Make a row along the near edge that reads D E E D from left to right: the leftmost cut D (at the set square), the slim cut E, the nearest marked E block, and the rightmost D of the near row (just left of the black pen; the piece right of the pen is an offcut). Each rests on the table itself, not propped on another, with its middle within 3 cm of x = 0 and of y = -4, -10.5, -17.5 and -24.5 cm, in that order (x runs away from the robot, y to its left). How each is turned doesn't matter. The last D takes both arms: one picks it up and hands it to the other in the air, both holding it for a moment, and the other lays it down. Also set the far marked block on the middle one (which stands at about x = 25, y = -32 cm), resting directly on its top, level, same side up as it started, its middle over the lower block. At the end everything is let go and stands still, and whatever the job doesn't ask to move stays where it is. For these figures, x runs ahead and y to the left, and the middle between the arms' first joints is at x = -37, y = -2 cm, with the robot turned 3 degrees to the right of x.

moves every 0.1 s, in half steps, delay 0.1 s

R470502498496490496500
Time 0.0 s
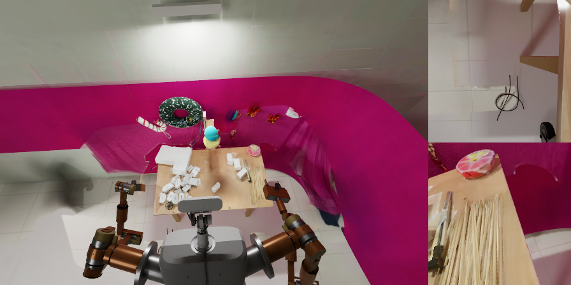C555 R602828394496538592595529492084e605817245 L370827379499596530600500505084e367823305

R432498497493480491500
R394500495489470485500
R366498495485460479500
R354498494483456479479
R354498494483456479479
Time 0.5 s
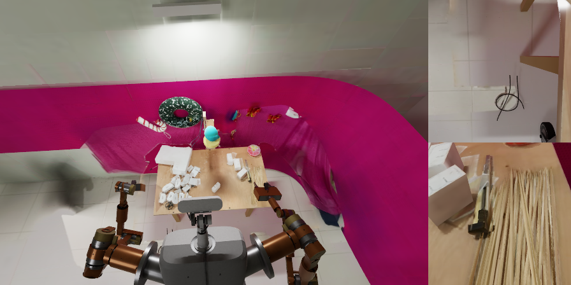C555 R579831393480550584598517513076e606820253 L370827379499596530600500505084e367823305

R356498494485458479494
R358496494485458481500
R356496494485456481500
R356496494485456479500
R356496494483456479500
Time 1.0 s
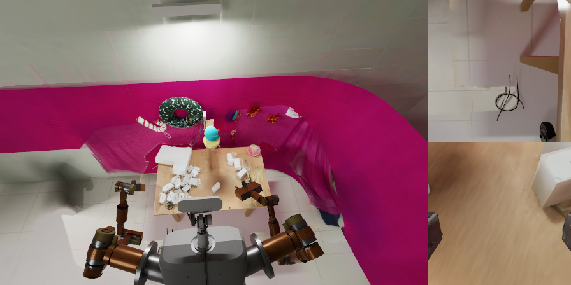C555 R542832390463569562588504548063e598828280 L370827379499596530600500505084e367823305

R356494494483458481500
R378502498487464483500
R400512501491468485500
R433518505496482494500
R459520509
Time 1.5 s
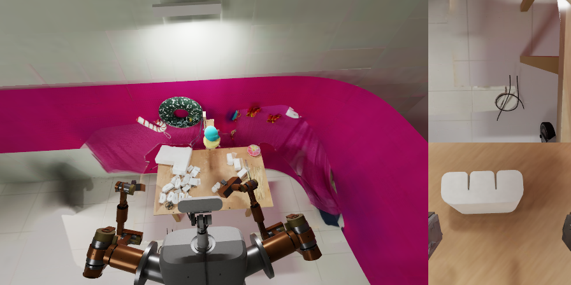C555 R513836389458582539569501573063e582828306 L370827379499596530600500505084e367823305

R480512505
R492500501e488500495
R494494500e490500495
R494496498
R494496500
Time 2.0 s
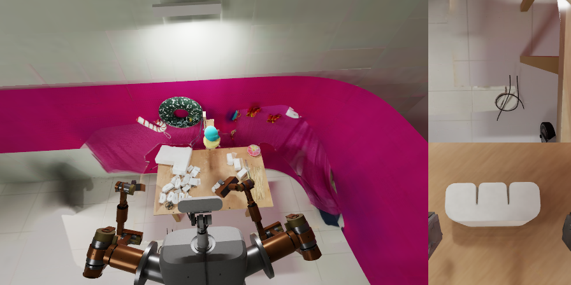C555 R510839390458583538568501573063e579827306 L370827379499596530600500505084e367823305

R494496500
R494494500
R494494500
R494496500
R494496500
R494494500
R494494500
R494494500
R488504501502496500521
R480512505502496500521
R481520509500496500506
R481522509
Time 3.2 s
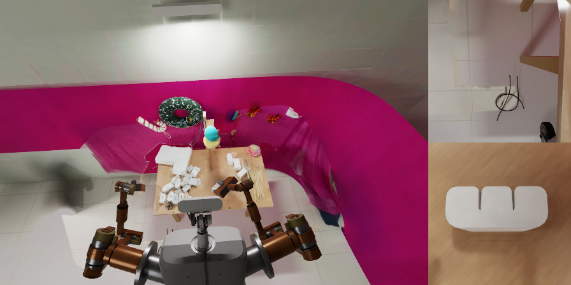C555 R508841391458583537567501574084e579827306 L370827379499596530600500505084e367823305

R483524509
R485524509
R487524507
R485524507
R485522507
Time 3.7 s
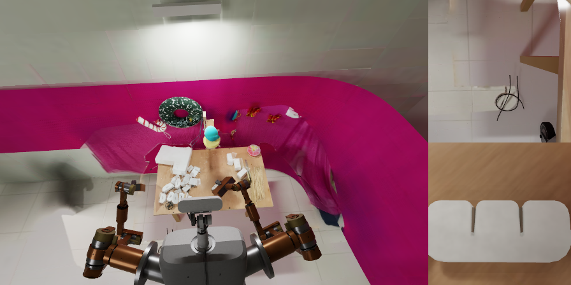C555 R505847394457582537567501575084e579827306 L370827379499596530600500505084e367823305

R487520507
R492508503502498500477
R496500500502498500477e492500493
R498496500502498500493e492500493
R496496500
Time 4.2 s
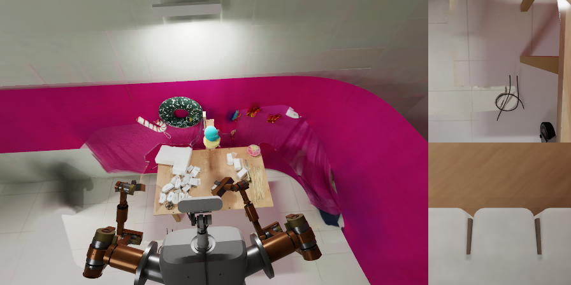C555 R503851394457583537566501575066e578827305 L370827379499596530600500505084e367823305

R496498500
R496498500
R496470498500500500506
R496444496
R495446490
R493460481
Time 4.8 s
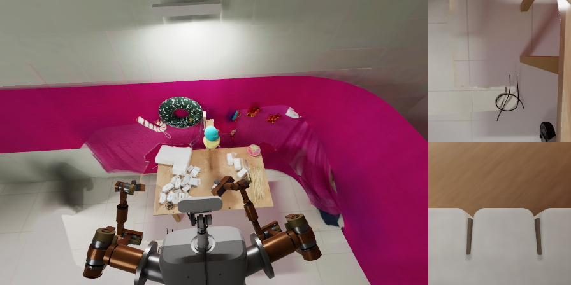C555 R503845394457583537566501575066e576827306 L370827379499596530600500505084e367823305

R495478486
R496492496
R496496500
R496496500
R496498500
R496498500
R496496500
R498496500
hold
hold
R496498500
R496498500
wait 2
R495498488502484500500
R494500476500470500500
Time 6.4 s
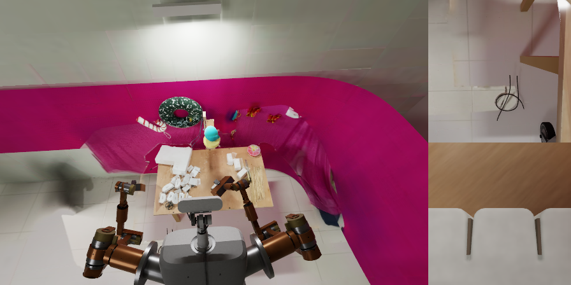C555 R502841391456582536564500577066e575826307 L370827379499596530600500505084e367823305

R495506460500450500500
R492506445500434500500
R494508447500428500500
R493508453500428500500
R495514460500444500500e510492533
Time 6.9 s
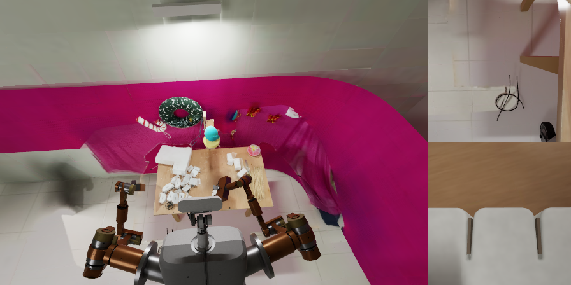C555 R500842379444582509516500599066e584826314 L370827379499596530600500505084e367823305

R495518464500458500500e497496512
R496524474498478500500
R497528486
R498524494
R500522496
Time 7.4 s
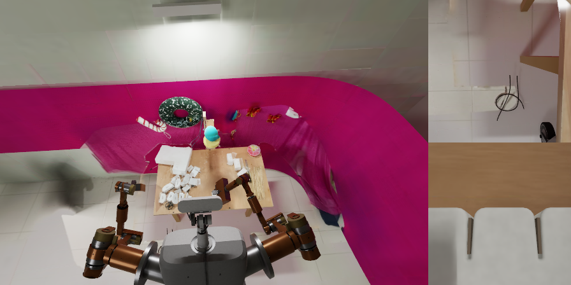C555 R499848372443582494490501600066e586826317 L370827379499596530600500505084e367823305

R500510500502500500519
R500502500500500500519e487502487
R500500500500500500506e487500489
hold
hold
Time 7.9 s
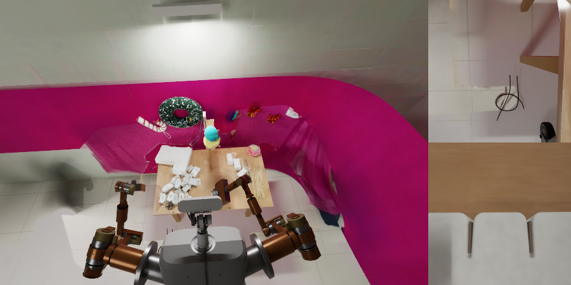C555 R499850372443582494491501600084e584826315 L370827379499596530600500505084e367823305

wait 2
R500472500
R500444500
R505440508500526502500
R513448517500554500500
R532468528500568500500
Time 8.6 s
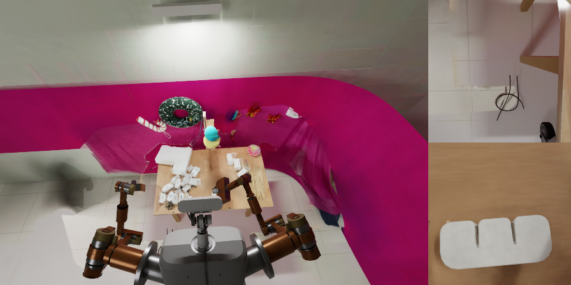C555 R500840373443582502504501600084e582826314 L370827379499596530600500505084e367823305

R549480543502574500500e479510430
R561492550500578500474e477506432
R559490550500578500474
R563492552500578500492
R563490550500578500500
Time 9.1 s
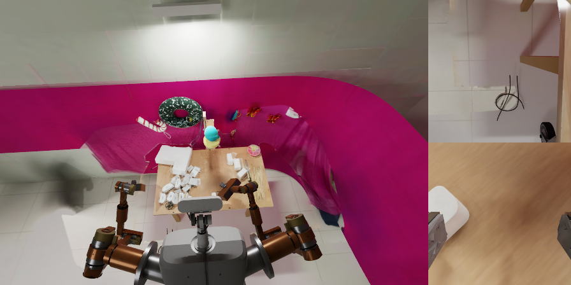C555 R514836386459583538569500573058e576827300 L370827379499596530600500505084e367823305

R563492550500578500500
R561490552502578500500e467492508
R563490550500578500500e472492528
R564488555500578498500
R561488552500578500500
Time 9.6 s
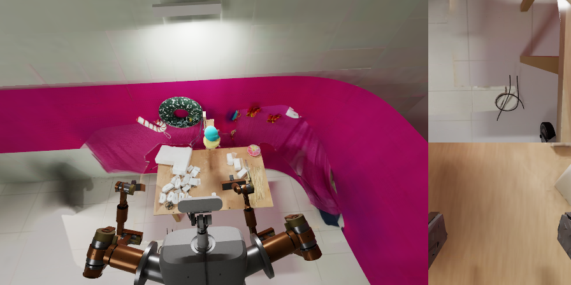C555 R532833399496582557600500507058e565825299 L370827379499596530600500505084e367823305

R561488552502578500500e459476565
R557490548500578498500e470476582
R557492548500578498500
R543500539500562500500
R536508533500544500500e500482560
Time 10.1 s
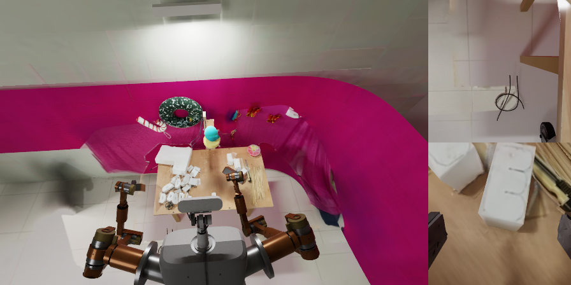C555 R547832412535582545579500439058e554818314 L370827379499596530600500505084e367823305

R526516526500522500500e525498544
R523524522
R511514509
R504504500
hold
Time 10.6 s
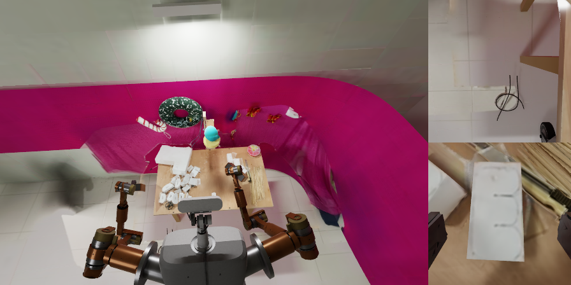C555 R552836416541582539570499428058e556817322 L370827379499596530600500505084e367823305

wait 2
R502514506
R503530510
R505534508
R506530506e526508504
R508528507e528510506
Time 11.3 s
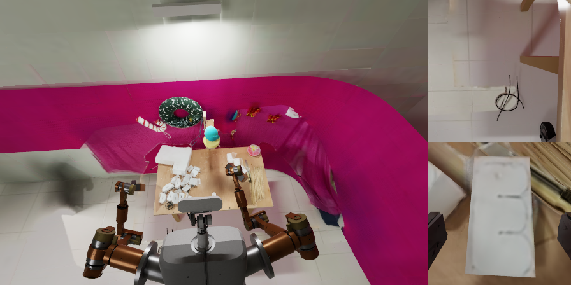C555 R553841418541582539570500428058e557817321 L370827379499596530600500505084e367823305

R508528507
R506526504
R506524504
R504514502500500500473
R500504500500500500473
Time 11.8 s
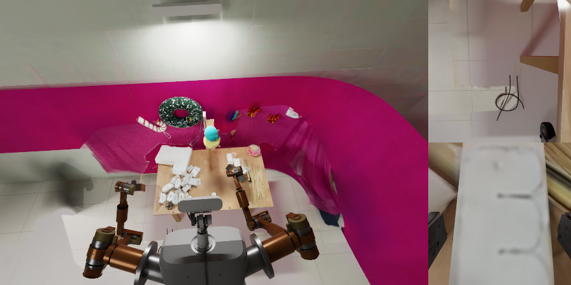C555 R554848419541582539570499428049e561819321 L370827379499596530600500505084e367823305

R500500500500500500490
hold
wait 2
R500480500500500500506
R500460500
R494442498
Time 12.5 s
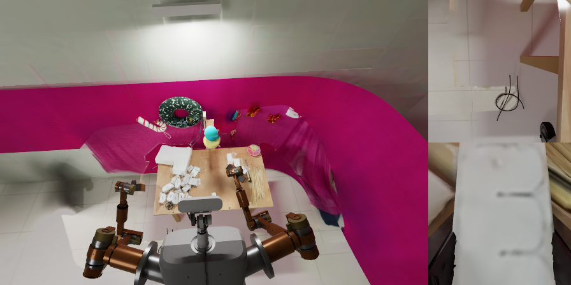C555 R554846419541582539570499428035e561819322 L370827379499596530600500505084e367823305

R491432491e494490524
R491450489e497492518
R493470491
R494488494
hold
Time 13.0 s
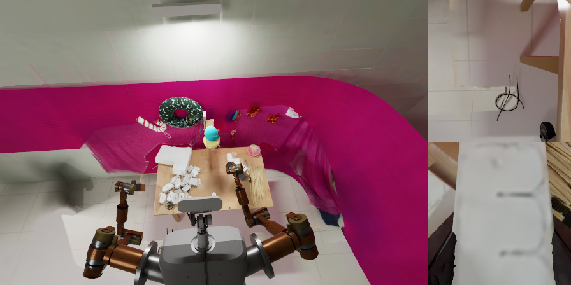C555 R553834417541582539570499428035e560817325 L370827379499596530600500505084e367823305

hold
hold
R485502481500488500500
R469506462500476500500
R447514430500460500500
R430516407500448500500
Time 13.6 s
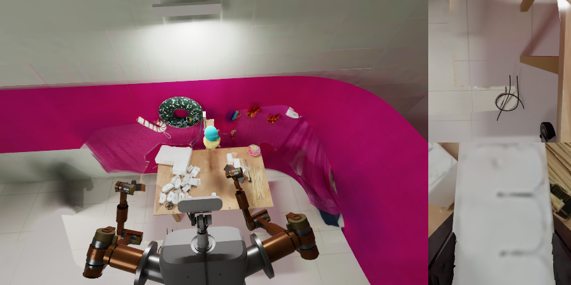C555 R548834412536582545578500438035e561819319 L370827379499596530600500505084e367823305

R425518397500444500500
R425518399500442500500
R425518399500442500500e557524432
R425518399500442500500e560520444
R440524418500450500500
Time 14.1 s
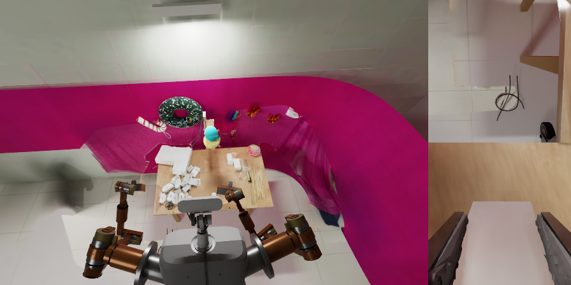C555 R527838386508582556599500486032e571827298 L370827379499596530600500505084e367823305

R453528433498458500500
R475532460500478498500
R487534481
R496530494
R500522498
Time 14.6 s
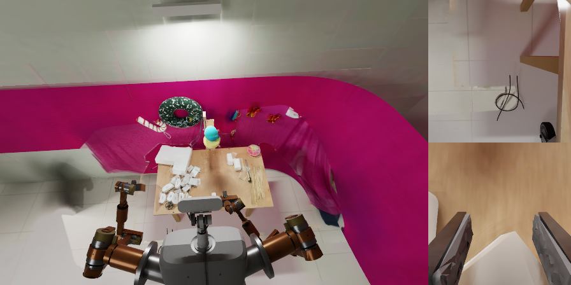C555 R518845374494582557599500510031e581829289 L370827379499596530600500505084e367823305

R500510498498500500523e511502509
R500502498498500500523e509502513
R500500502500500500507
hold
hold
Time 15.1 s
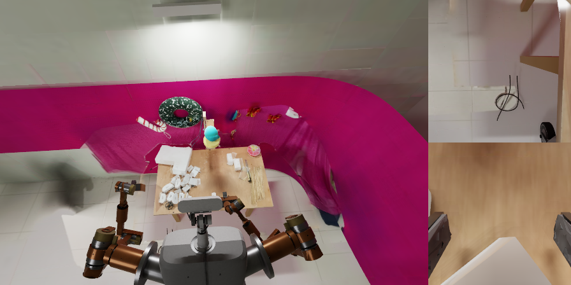C555 R519847373495582556599499510054e581829290 L370827379499596530600500505084e367823305

hold
R500474500
R500450500500502500500
R494446494502530502500
R493454483502556500500
R479464462500568500506
R470470448500572502506e390464502
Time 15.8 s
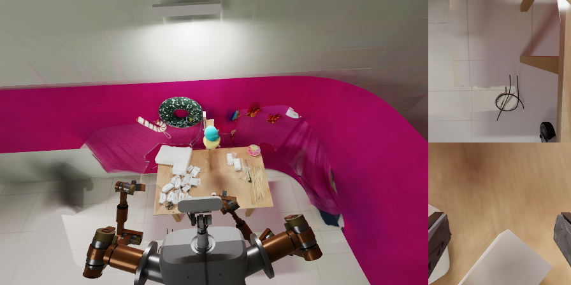C555 R518837371511582556598499482056e567826290 L370827379499596530600500505084e367823305

R470478448500570500500e405464517
R477482458500568498500
R482492469500552500500
R487500479500534500500e470484528
R501512492500516500500e504502536
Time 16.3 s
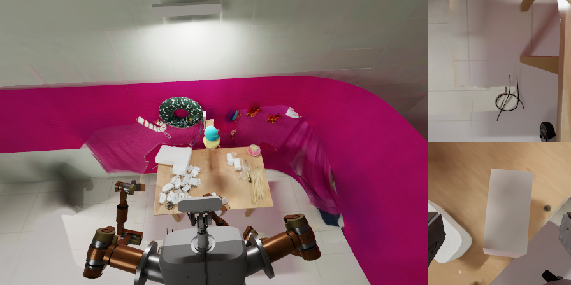C555 R512833360540582541572500431059e545818291 L370827379499596530600500505084e367823305

R506520502
R506514502
R502504500
hold
hold
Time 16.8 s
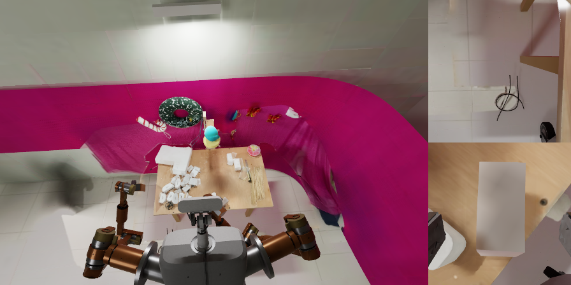C555 R513836359542582539569500428059e547818294 L370827379499596530600500505084e367823305

R508516505500502500500
R515530509500504500500
R517532511
R515530511e530512526
R513530511e532514530
R513528513
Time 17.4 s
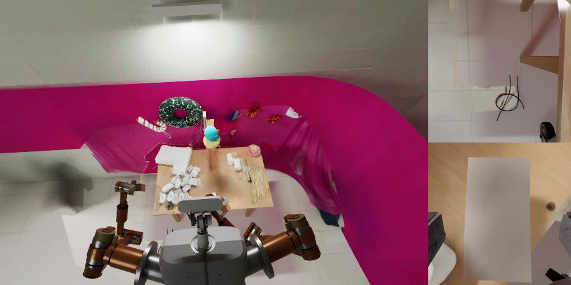C555 R516843362542582539568500427059e551821296 L370827379499596530600500505084e367823305

R511526509
R509524509
R506514504500502500469e511504513
R502504500500500500469e507502515
R500500502500500500488
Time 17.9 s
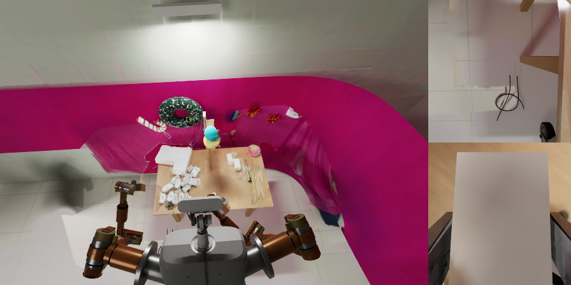C555 R518848363542582539568500426037e555822298 L370827379499596530600500505084e367823305

hold
hold
hold
R502482504500500500506
R501466508
R501468514
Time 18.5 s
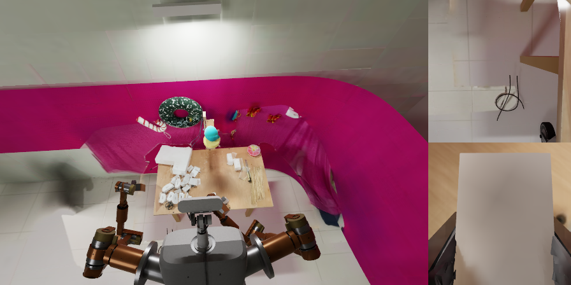C555 R519846364543582538568499426033e555822300 L370827379499596530600500505084e367823305

R501478518
R499490512
R500498504
hold
hold
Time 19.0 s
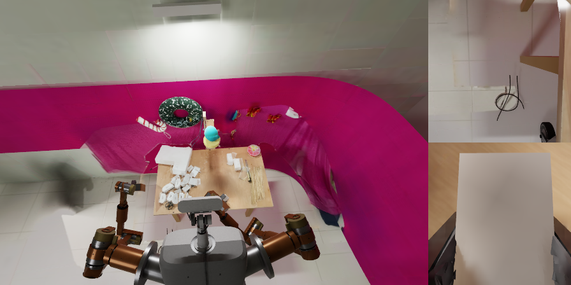C555 R518842367542582539568500426033e555822303 L370827379499596530600500505084e367823305

R500500506500484500500
R499500510500468500500
R501502518500448500500
R500502524500432500500
R504504524500426500500
R504504522500426500500
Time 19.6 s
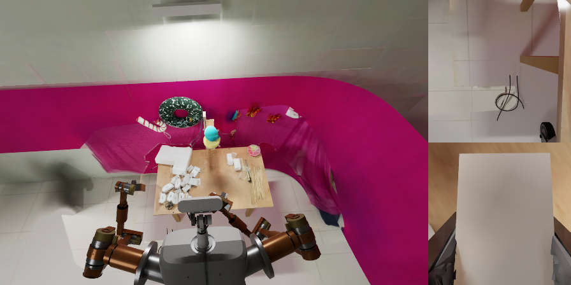C555 R518842371522582552593500463033e568826304 L370827379499596530600500505084e367823305

R503504518502436500500e589516494
R503506514502442500500e577510489
R503516508500466500500
R507522513500490500500
R500522506
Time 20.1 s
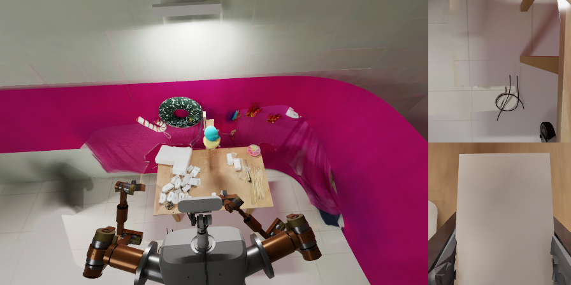C555 R518844376495582557600500509033e588829305 L370827379499596530600500505084e367823305

R500520502e498502478
R500510500500500500520e494502478
R500502498500500500520
R500500500500500500507
hold
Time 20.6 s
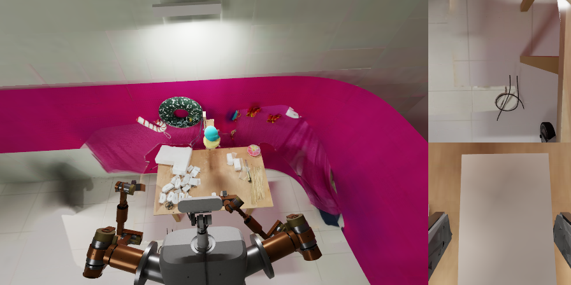C555 R519848376494582557600500510053e589829302 L370827379499596530600500505084e367823305

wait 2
R500474500
R500450500
R503446520506500500500
R509454539510498501500e489498511
R521470580514498501505e509498515
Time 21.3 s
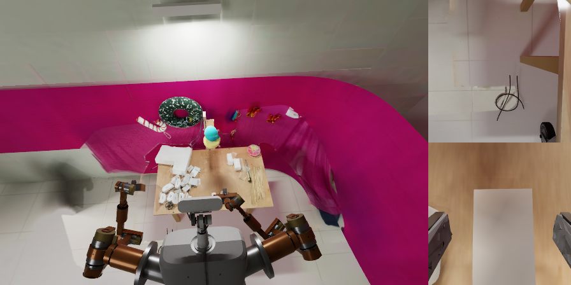C555 R519839378494581559599500510053e587829306 L370827379499596530600500505084e367823305

R527486608518498503505
R534492621518498503500
R536490623518496503500
R533488625520496501500e522494528
R533490625520498501500e513494521
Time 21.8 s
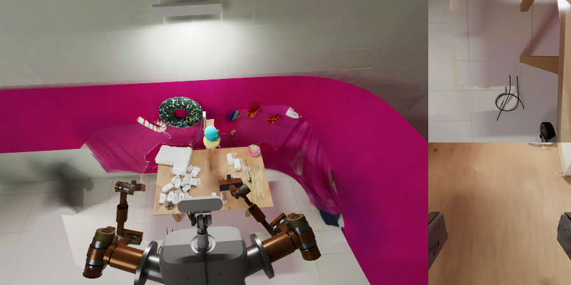C555 R526835407490570571599500513057e594827315 L370827379499596530600500505084e367823305

R532492622518498503500
R534492623518498503500
R528496614516498501500e508488533
R521506602512498501500e492492526
R507512567506498502500
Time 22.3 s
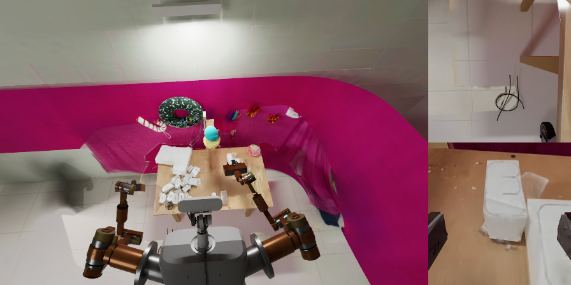C555 R534834438487558580599500516057e598824323 L370827379499596530600500505084e367823305

R501512542
R499508520
R500502506e486502495
Re489504491
hold
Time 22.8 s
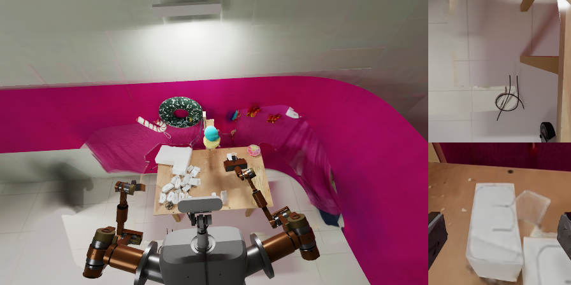C555 R535836446486557581599500516057e596823326 L370827379499596530600500505084e367823305

hold
hold
R493510514
R486520529500498500500
R488520531
R492518530e474498504
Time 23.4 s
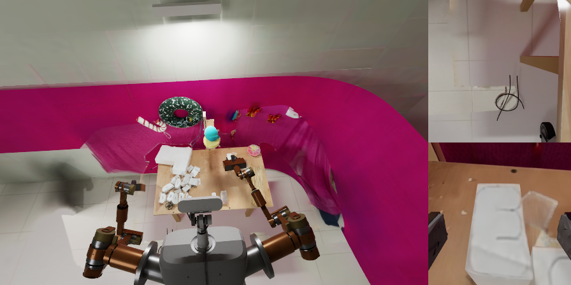C555 R533838450486557581599500517057e594823327 L370827379499596530600500505084e367823305

R494518528e470498500
R492518526
R494518526
R494518526
R494516524e474496504
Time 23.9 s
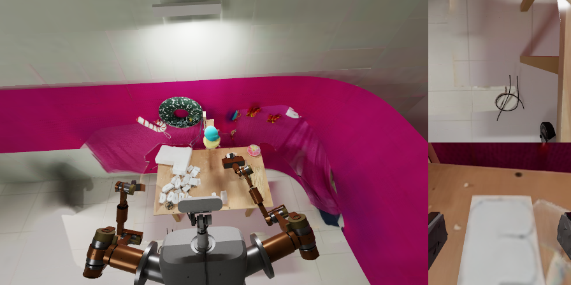C555 R532844457486557581598500517057e589822330 L370827379499596530600500505084e367823305

R494514522e472496500
R495508512500500500470
R500500504500500500470
R500498500500500500489
R500500500500500500495
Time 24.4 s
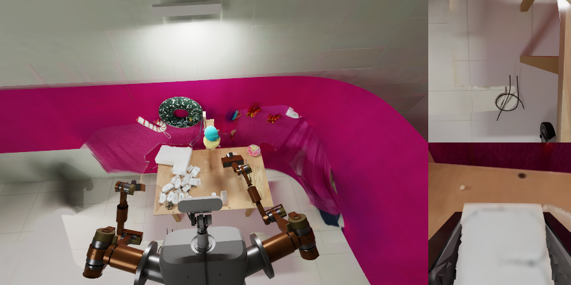C555 R531846460486557581598500517033e586821330 L370827379499596530600500505084e367823305

R500500500500500500495
R500500500500500500495
R500478496500500500505
R499456490
R499436482
R500426476e477502488
R499442482e473502486
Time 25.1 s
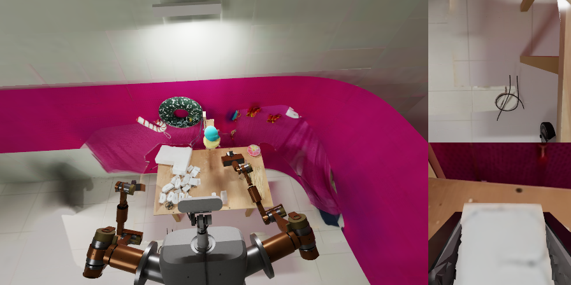C555 R531836457486557581598500517033e585821331 L370827379499596530600500505084e367823305

R499464488
R498486494
R500494500
hold
hold
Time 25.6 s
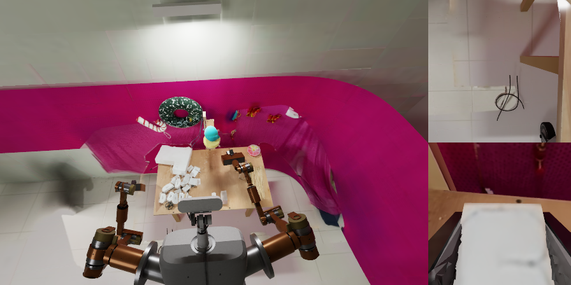C555 R530829455485556581598501518033e582821329 L370827379499596530600500505084e367823305

R521500489
R540500477500504500500
R556502468500508500500
R565502462500510500500
R546510473e509514461
R523516488e498508472
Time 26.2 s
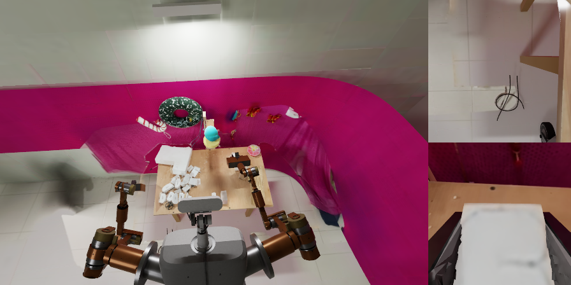C555 R542829449490556582599500513033e587824323 L370827379499596530600500505084e367823305

R508518495
R502518498
R500510500500500500519
R500502500500500500519
R500500500500500500507
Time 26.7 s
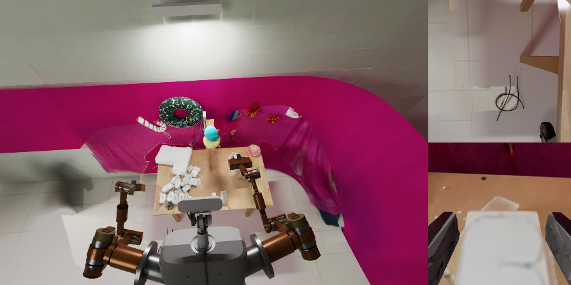C555 R544832448490556582599500512048e587825319 L370827379499596530600500505084e367823305

hold
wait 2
R503482490 L518504497498518502500
R503462482 L534510494498534502500
R502452474498492500500 L559516488496558504479
R500450470496484500500 L577522483492576505479
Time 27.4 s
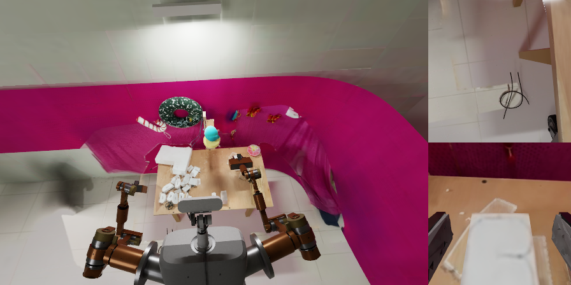C555 R544827445489557582599500514052e588825319 L375828378503596528599501486076e366823305

R496450440494470498500 L583524482492582505495
R492450409490458495500e550502497 L583524484492582503500
R491466403490460495500e545502489 L579524483492582503500
R486478409492466497500 L575524485494582506500
R490490435494476498500 L561528488494566504500
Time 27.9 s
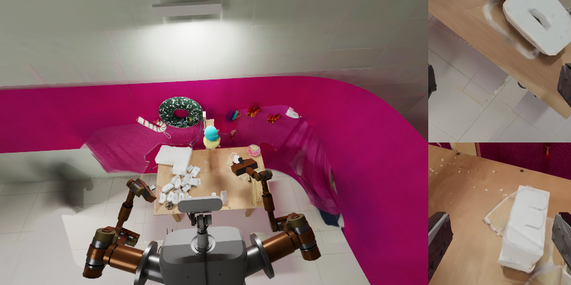C555 R542815426467562571591500542052e598825319 L397835374515598513561501421063e362821307

R495494462496484500500 L549534491496548504500
R497498484498492500500 L528534494498524502500e510504495
L514532497498506500500e511508483
L506518498
L502504498
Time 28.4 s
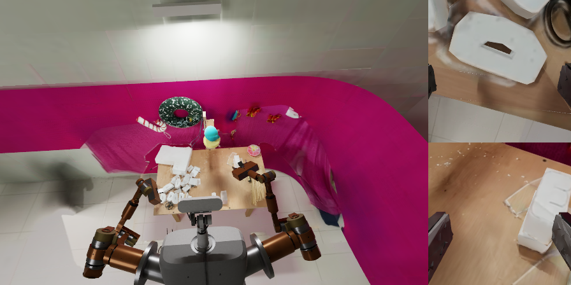C555 R540814419460564565586501551052e602825318 L406842373516598506536500407063e362821309

hold
hold
L502512500500504500521
L504522502500508500521
L502526502500508500506
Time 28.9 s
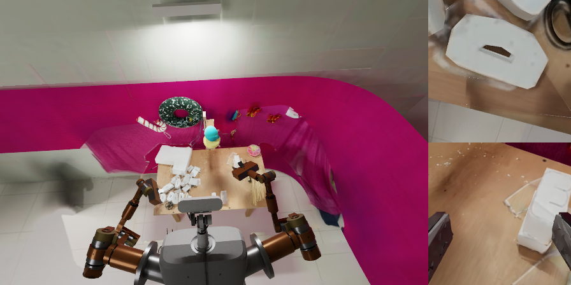C555 R540814419460564565586501551052e602825318 L406844373517598506534500406081e362821308

L502528500
L500530500
L500528500
L500524500
L500522498
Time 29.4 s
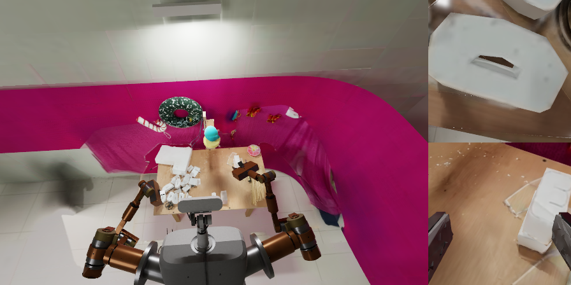C555 R540814419460564565586501551052e602825318 L407851373517598505531499405084e361821305

L500514498500500500479
L500504500500502500479
L500500502500500500494
hold
hold
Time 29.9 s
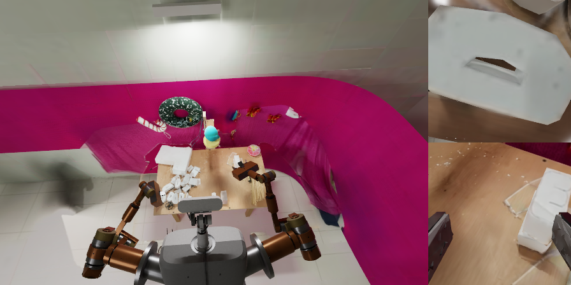C555 R540814419460564565586501551052e602825318 L407853373517598505531500405068e361822304

hold
L500478500500500500506
L500456498
L506436500
L512424501
L514442503
L516464503
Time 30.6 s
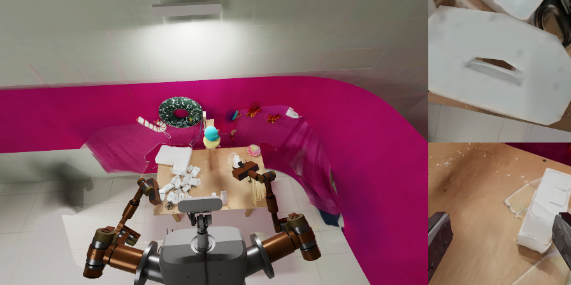C555 R540814419460564565586501551052e602825318 L408840373517598505531499405068e363820310

L510484503
L504496500
hold
hold
L526498500
L552498498500498500500
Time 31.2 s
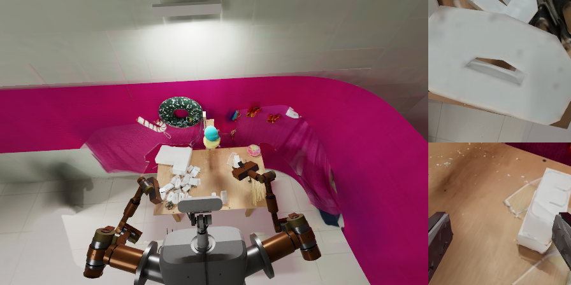C555 R540814419460564565586501551052e602825318 L410838373517599505532499405068e367820313

L592498496500496500500
L621498494
L633496493500496500500
L631496493502494500500
L633496493502496500500
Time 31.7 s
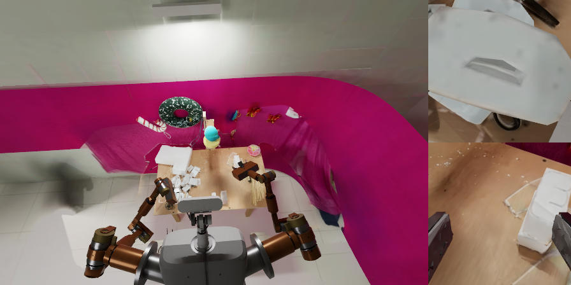C555 R540814419460564565586501551052e602825318 L437837371516599505536499407068e385820317

L633496493500496500500
L631496495500496498500
L631496493500496498500
L611510494500496500500e551478522
L589524494500496500500e527480522
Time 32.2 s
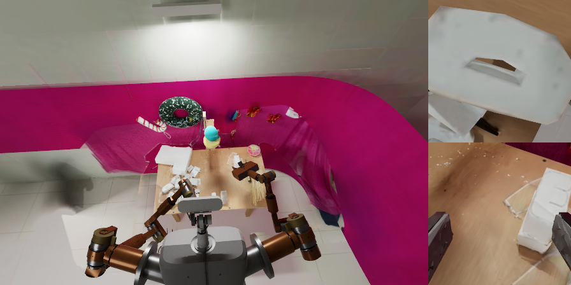C555 R540814419460564565586501551052e602825318 L471837369516598506540499408068e408816319

L552548498
L534564498
L514558499e476504502
L504546498e467502510
L496532502
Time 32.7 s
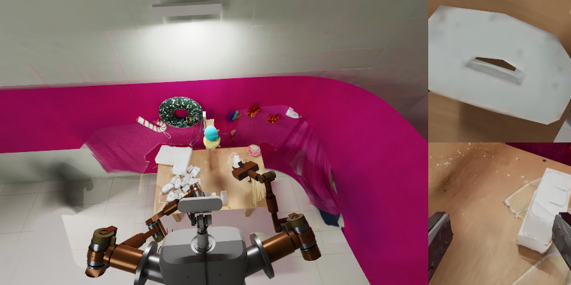C555 R540814419460564565586501551052e602825318 L482850369516598507541499409068e409815321

L498524502
L500512500500500500517
L500502500500500500517e483494519
L500500500500500500506e485492519
L496500502
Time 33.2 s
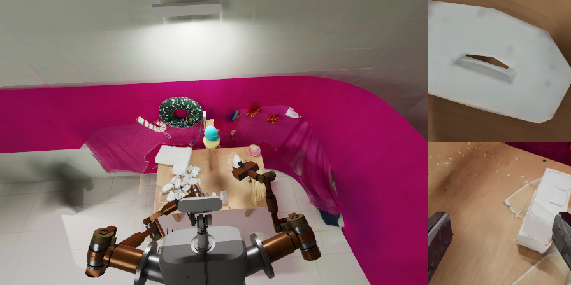C555 R540814419460564565586501551052e602825318 L482854369516599506542499409084e405815323

hold
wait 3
L500472502
L500444500
L490428503500502504500
L478424504498506506500e500468552
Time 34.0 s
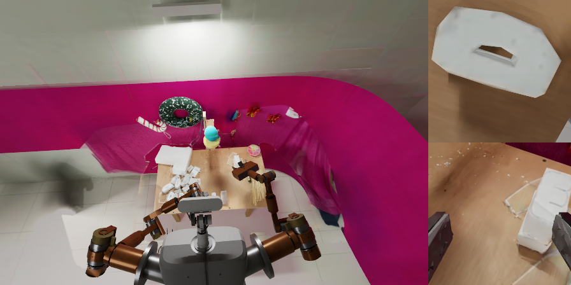C555 R540814419460564565586501551052e602825318 L481847369515599506541500409084e404813326

L435452512497508510500e463478548
L394482519497510512500
L372496519495510514500
L368496521495510514500
L384508518495510512500
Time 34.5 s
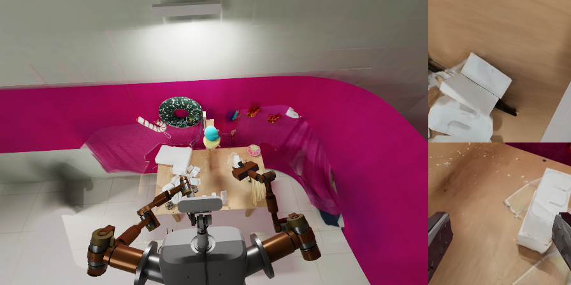C555 R540814419460564565586501551052e602825318 L459837373506600503533500406084e394810334

L403520513495508510500
L441528508498504506500
L472532504
L490518501
L498506498
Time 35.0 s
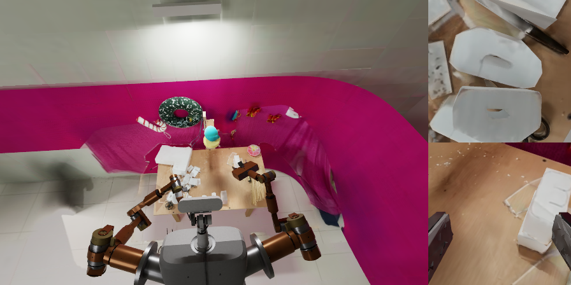C555 R540814419460564565586501551052e602825318 L442842375501600500529500404084e381810334

hold
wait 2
L500516502
L498532504500498500500
L498534504
L498532500
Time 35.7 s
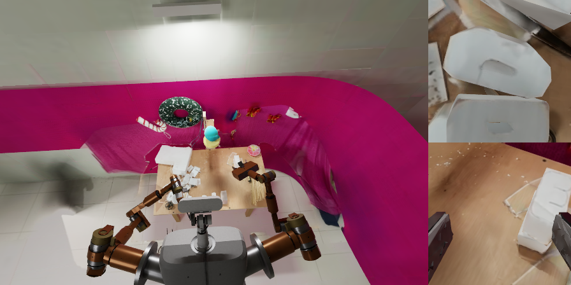C555 R540814419460564565586501551052e602825318 L442847376501600500529500404084e379811332

L500528500
L500526500
L500514500500500500478
L500504498500500500478
L500500500500500500493
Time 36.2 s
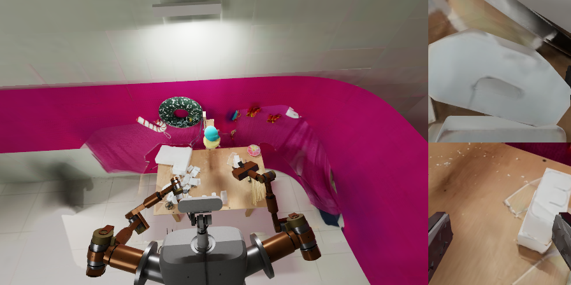C555 R540814419460564565586501551052e602825318 L441852376501600500530500405068e378812330

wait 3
L504498502500500500506
L508496505
L506482504
L504470502
L502452502
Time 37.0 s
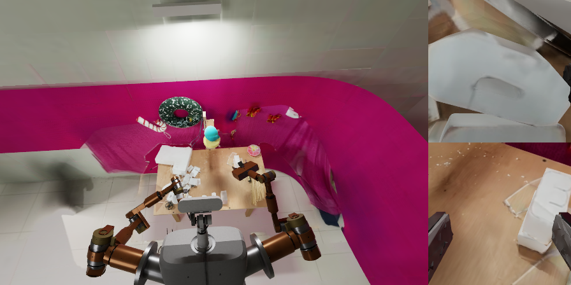C555 R540814419460564565586501551052e602825318 L442851376500600499530500404066e379811332

L500438500
L502450500
L502468502
L500486502
hold
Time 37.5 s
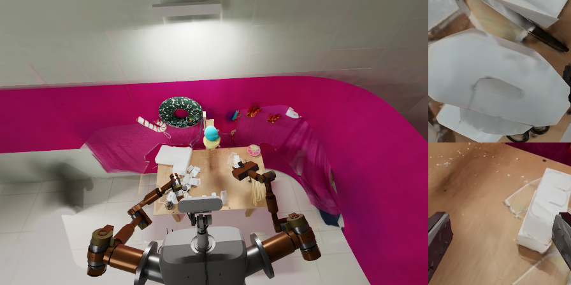C555 R540814419460564565586501551052e602825318 L442840376500600500529500404066e382809336

hold
hold
R492500493500492500500 L506490500493492491500
R485498487502484502500 L512480499485484483500
R474496476504472504506 L522466502476474470500
R464496469506460506506 L532456502469468460500
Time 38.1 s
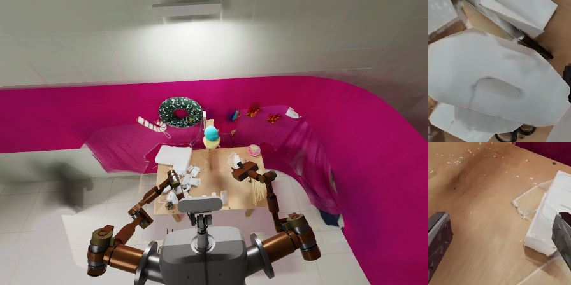C555 R538814416454563562581501559054e605825318 L444837376510599492537489408066e383809335

R458494465506454506500 L536454504465464455500
R458494463506452506500 L538456505465464455500
R457494461507458517500 L541460509465464455500
R455494461508464525500 L543464511465464455500
R453496461506466530500 L547468513465464455500
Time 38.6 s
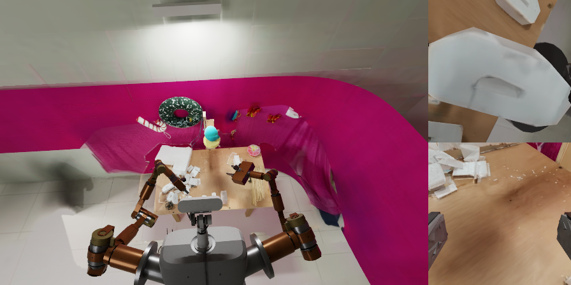C555 R527812407426553542551502586057e613824318 L454825378553581474551445434066e388812332

R455494461506468532500 L549472513465464455500
R455494461506470534500 L551476514465464455500
R453492461506472534500 L551480516465464455500
R450494466506470534500 L553482518465464455500
R450496470506470534500 L555482518465464455500
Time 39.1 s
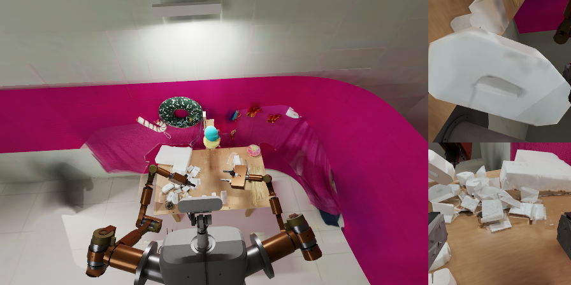C555 R514811397405525520522506597057e610826311 L467818382588543478537411473066e396819321

R450496476506470534500 L555482518463464455500
R447498480506470532500 L553484518463464455500e533522424
R455496487504476526500 L549486515467468460500e525520428
R463496491502480522500 L543488515470470464500
R474498496503486516500 L531490510480478475500
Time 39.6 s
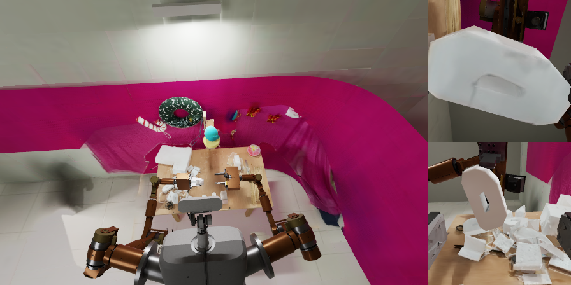C555 R502810392400497495495503600057e598826315 L481814387600501503501401510066e405824304

R484498499501492510500 L520496505487488483500e496508470
R492498499 L508498501495494492500e479506489
hold
hold
hold
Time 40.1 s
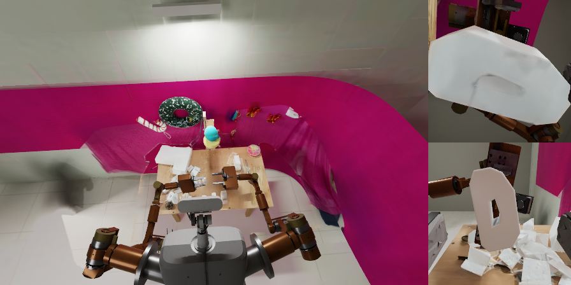C555 R499810391401491490490501599057e593825318 L484813388599491512489402518066e408825297

hold
R474502494510500501500
R449504486522498502500
R445502486520498501500
R451502491514498501500
R460502493506498500500
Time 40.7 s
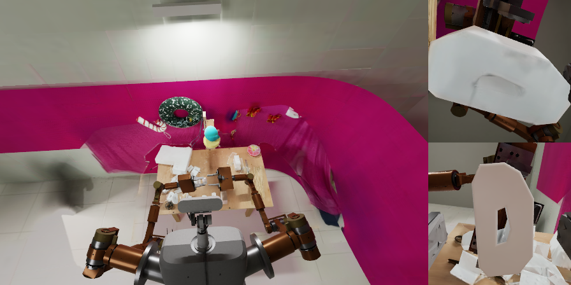C555 R490811389401492488489489599057e588825319 L484813388599491512489402518066e408825297

R468502496
R484502499500500500469
R494500500500500500469
R500500500500500500487
hold
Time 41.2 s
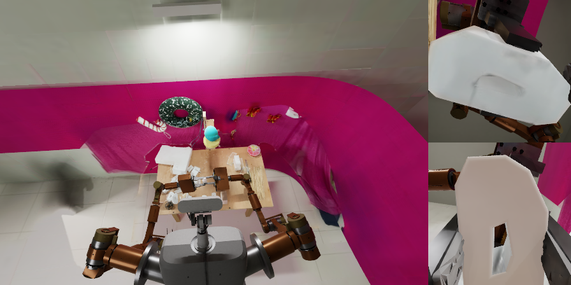C555 R485811388401492487489487599031e584825319 L484813388599491512489402518066e408825297

hold
hold
R500500498500500500506
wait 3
L500500500500500500519
L500500500500500500519
L500500500500502500506
hold
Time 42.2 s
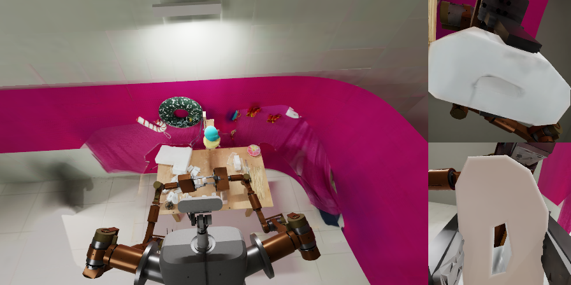C555 R485811388401492487489487598031e584825319 L484813388599491512489402518084e408825297

hold
hold
R522504502498504498500 L474504498
R546508503494506496500 L448506494
R554520498479524479500 L418502490
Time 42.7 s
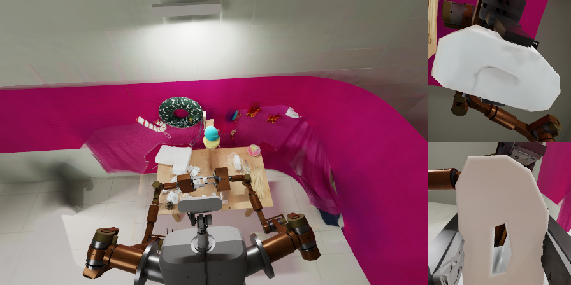C555 R487812388401492489490489599030e587825316 L481813388599491510489402518084e405826297

R555526492468540464500 L401500485e413514484
R557532486465546459500 L395494485e407512484
R555532486465546459500 L397492483
R555532486467544460500 L401486483
R557530486467544458500 L403486483
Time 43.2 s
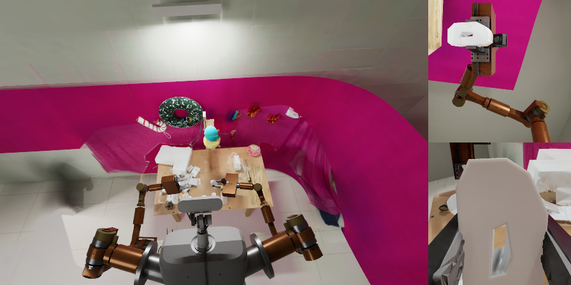C555 R502818386406527522527517595030e600829299 L456811384599491511489402518084e387828294

R557528486465544457500 L403486483
R557528486465546459500 L405488483
R555528488465546459500 L431492489
R555524488465544459500 L454494493
R553522488465544459500 L480496497
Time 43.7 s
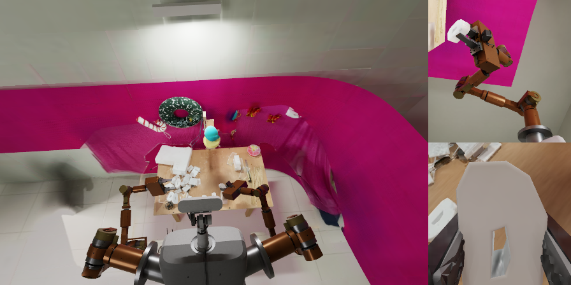C555 R517827382439569538571527565030e596829298 L434808381599491511489402518084e374828291

R553522486465544459500
R549526487465544459500
R545528487465544459500
R537528491468540464500
R529530492470536466500
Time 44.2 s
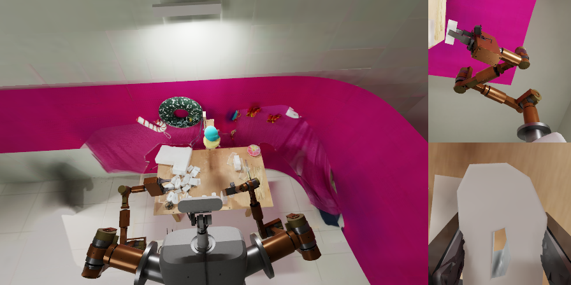C555 R531835378485595526597509522031e579826311 L433808380599491511489402518084e373828291

R524550494483520481500
R520568495496504496500e515514451
R517566493e518516445
R506554494
R500536498
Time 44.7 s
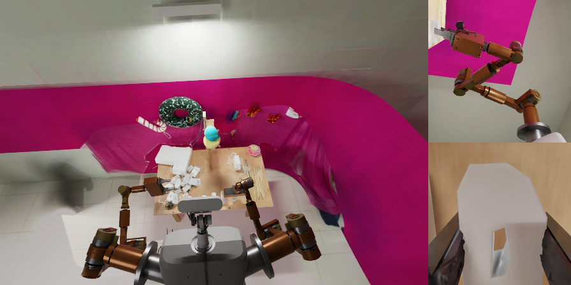C555 R536849377499599517600499510031e576826309 L433808380599491511489402518084e373828291

R500524498
R500512500500500500519
R500502500500500500519
R498498500500500500506
hold
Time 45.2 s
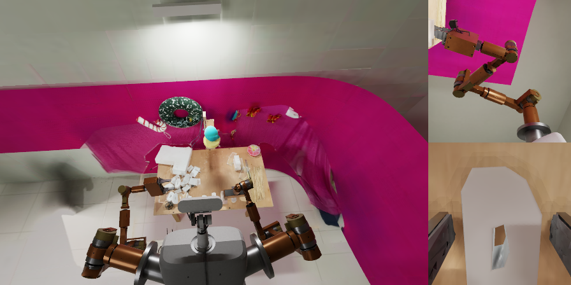C555 R536853376499599517599500510049e577827306 L433808380599491511489402518084e373828291

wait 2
R500476500
R500452500
R511420511504500500500
R525398520
R542410535508500501500
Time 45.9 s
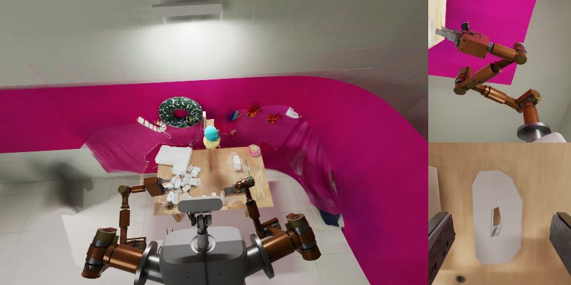C555 R537841377499599517599499510049e576825312 L433808380599491511489402518084e373828291

R555428546512500503500
R544454535508500501500e510490533
R527472522504500500500e501494518
R511488509
R504496502
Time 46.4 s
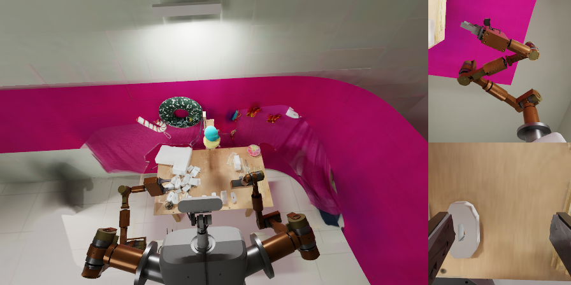C555 R547827385498597523599500510049e577822323 L433808380599491511489402518084e373828291

hold
hold
hold
hold
hold
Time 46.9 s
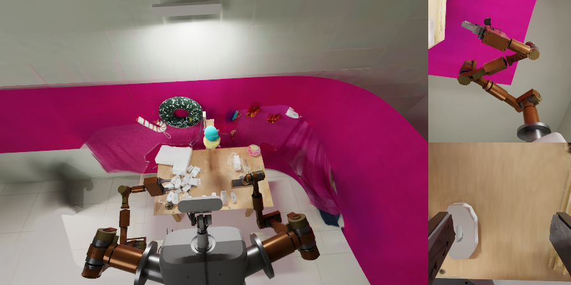C555 R547827385498597523599500510049e577822324 L433808380599491511489402518084e373828291

hold
hold
hold
hold
hold
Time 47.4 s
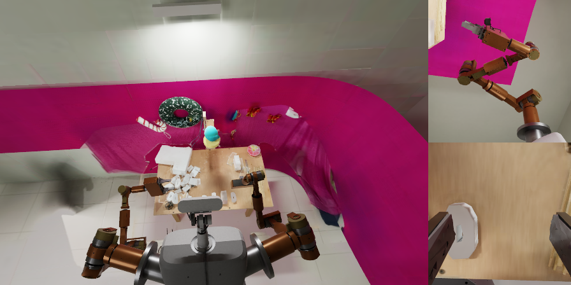C555 R547827385498597523599500510049e577822324 L433808380599491511489402518084e373828291

hold
hold
hold
hold
hold
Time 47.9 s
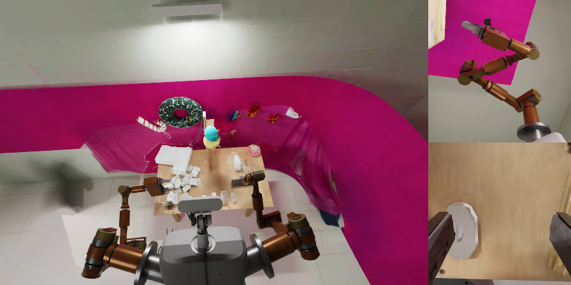C555 R547827385498597523599500510049e577822324 L433808380599491511489402518084e373828291

done
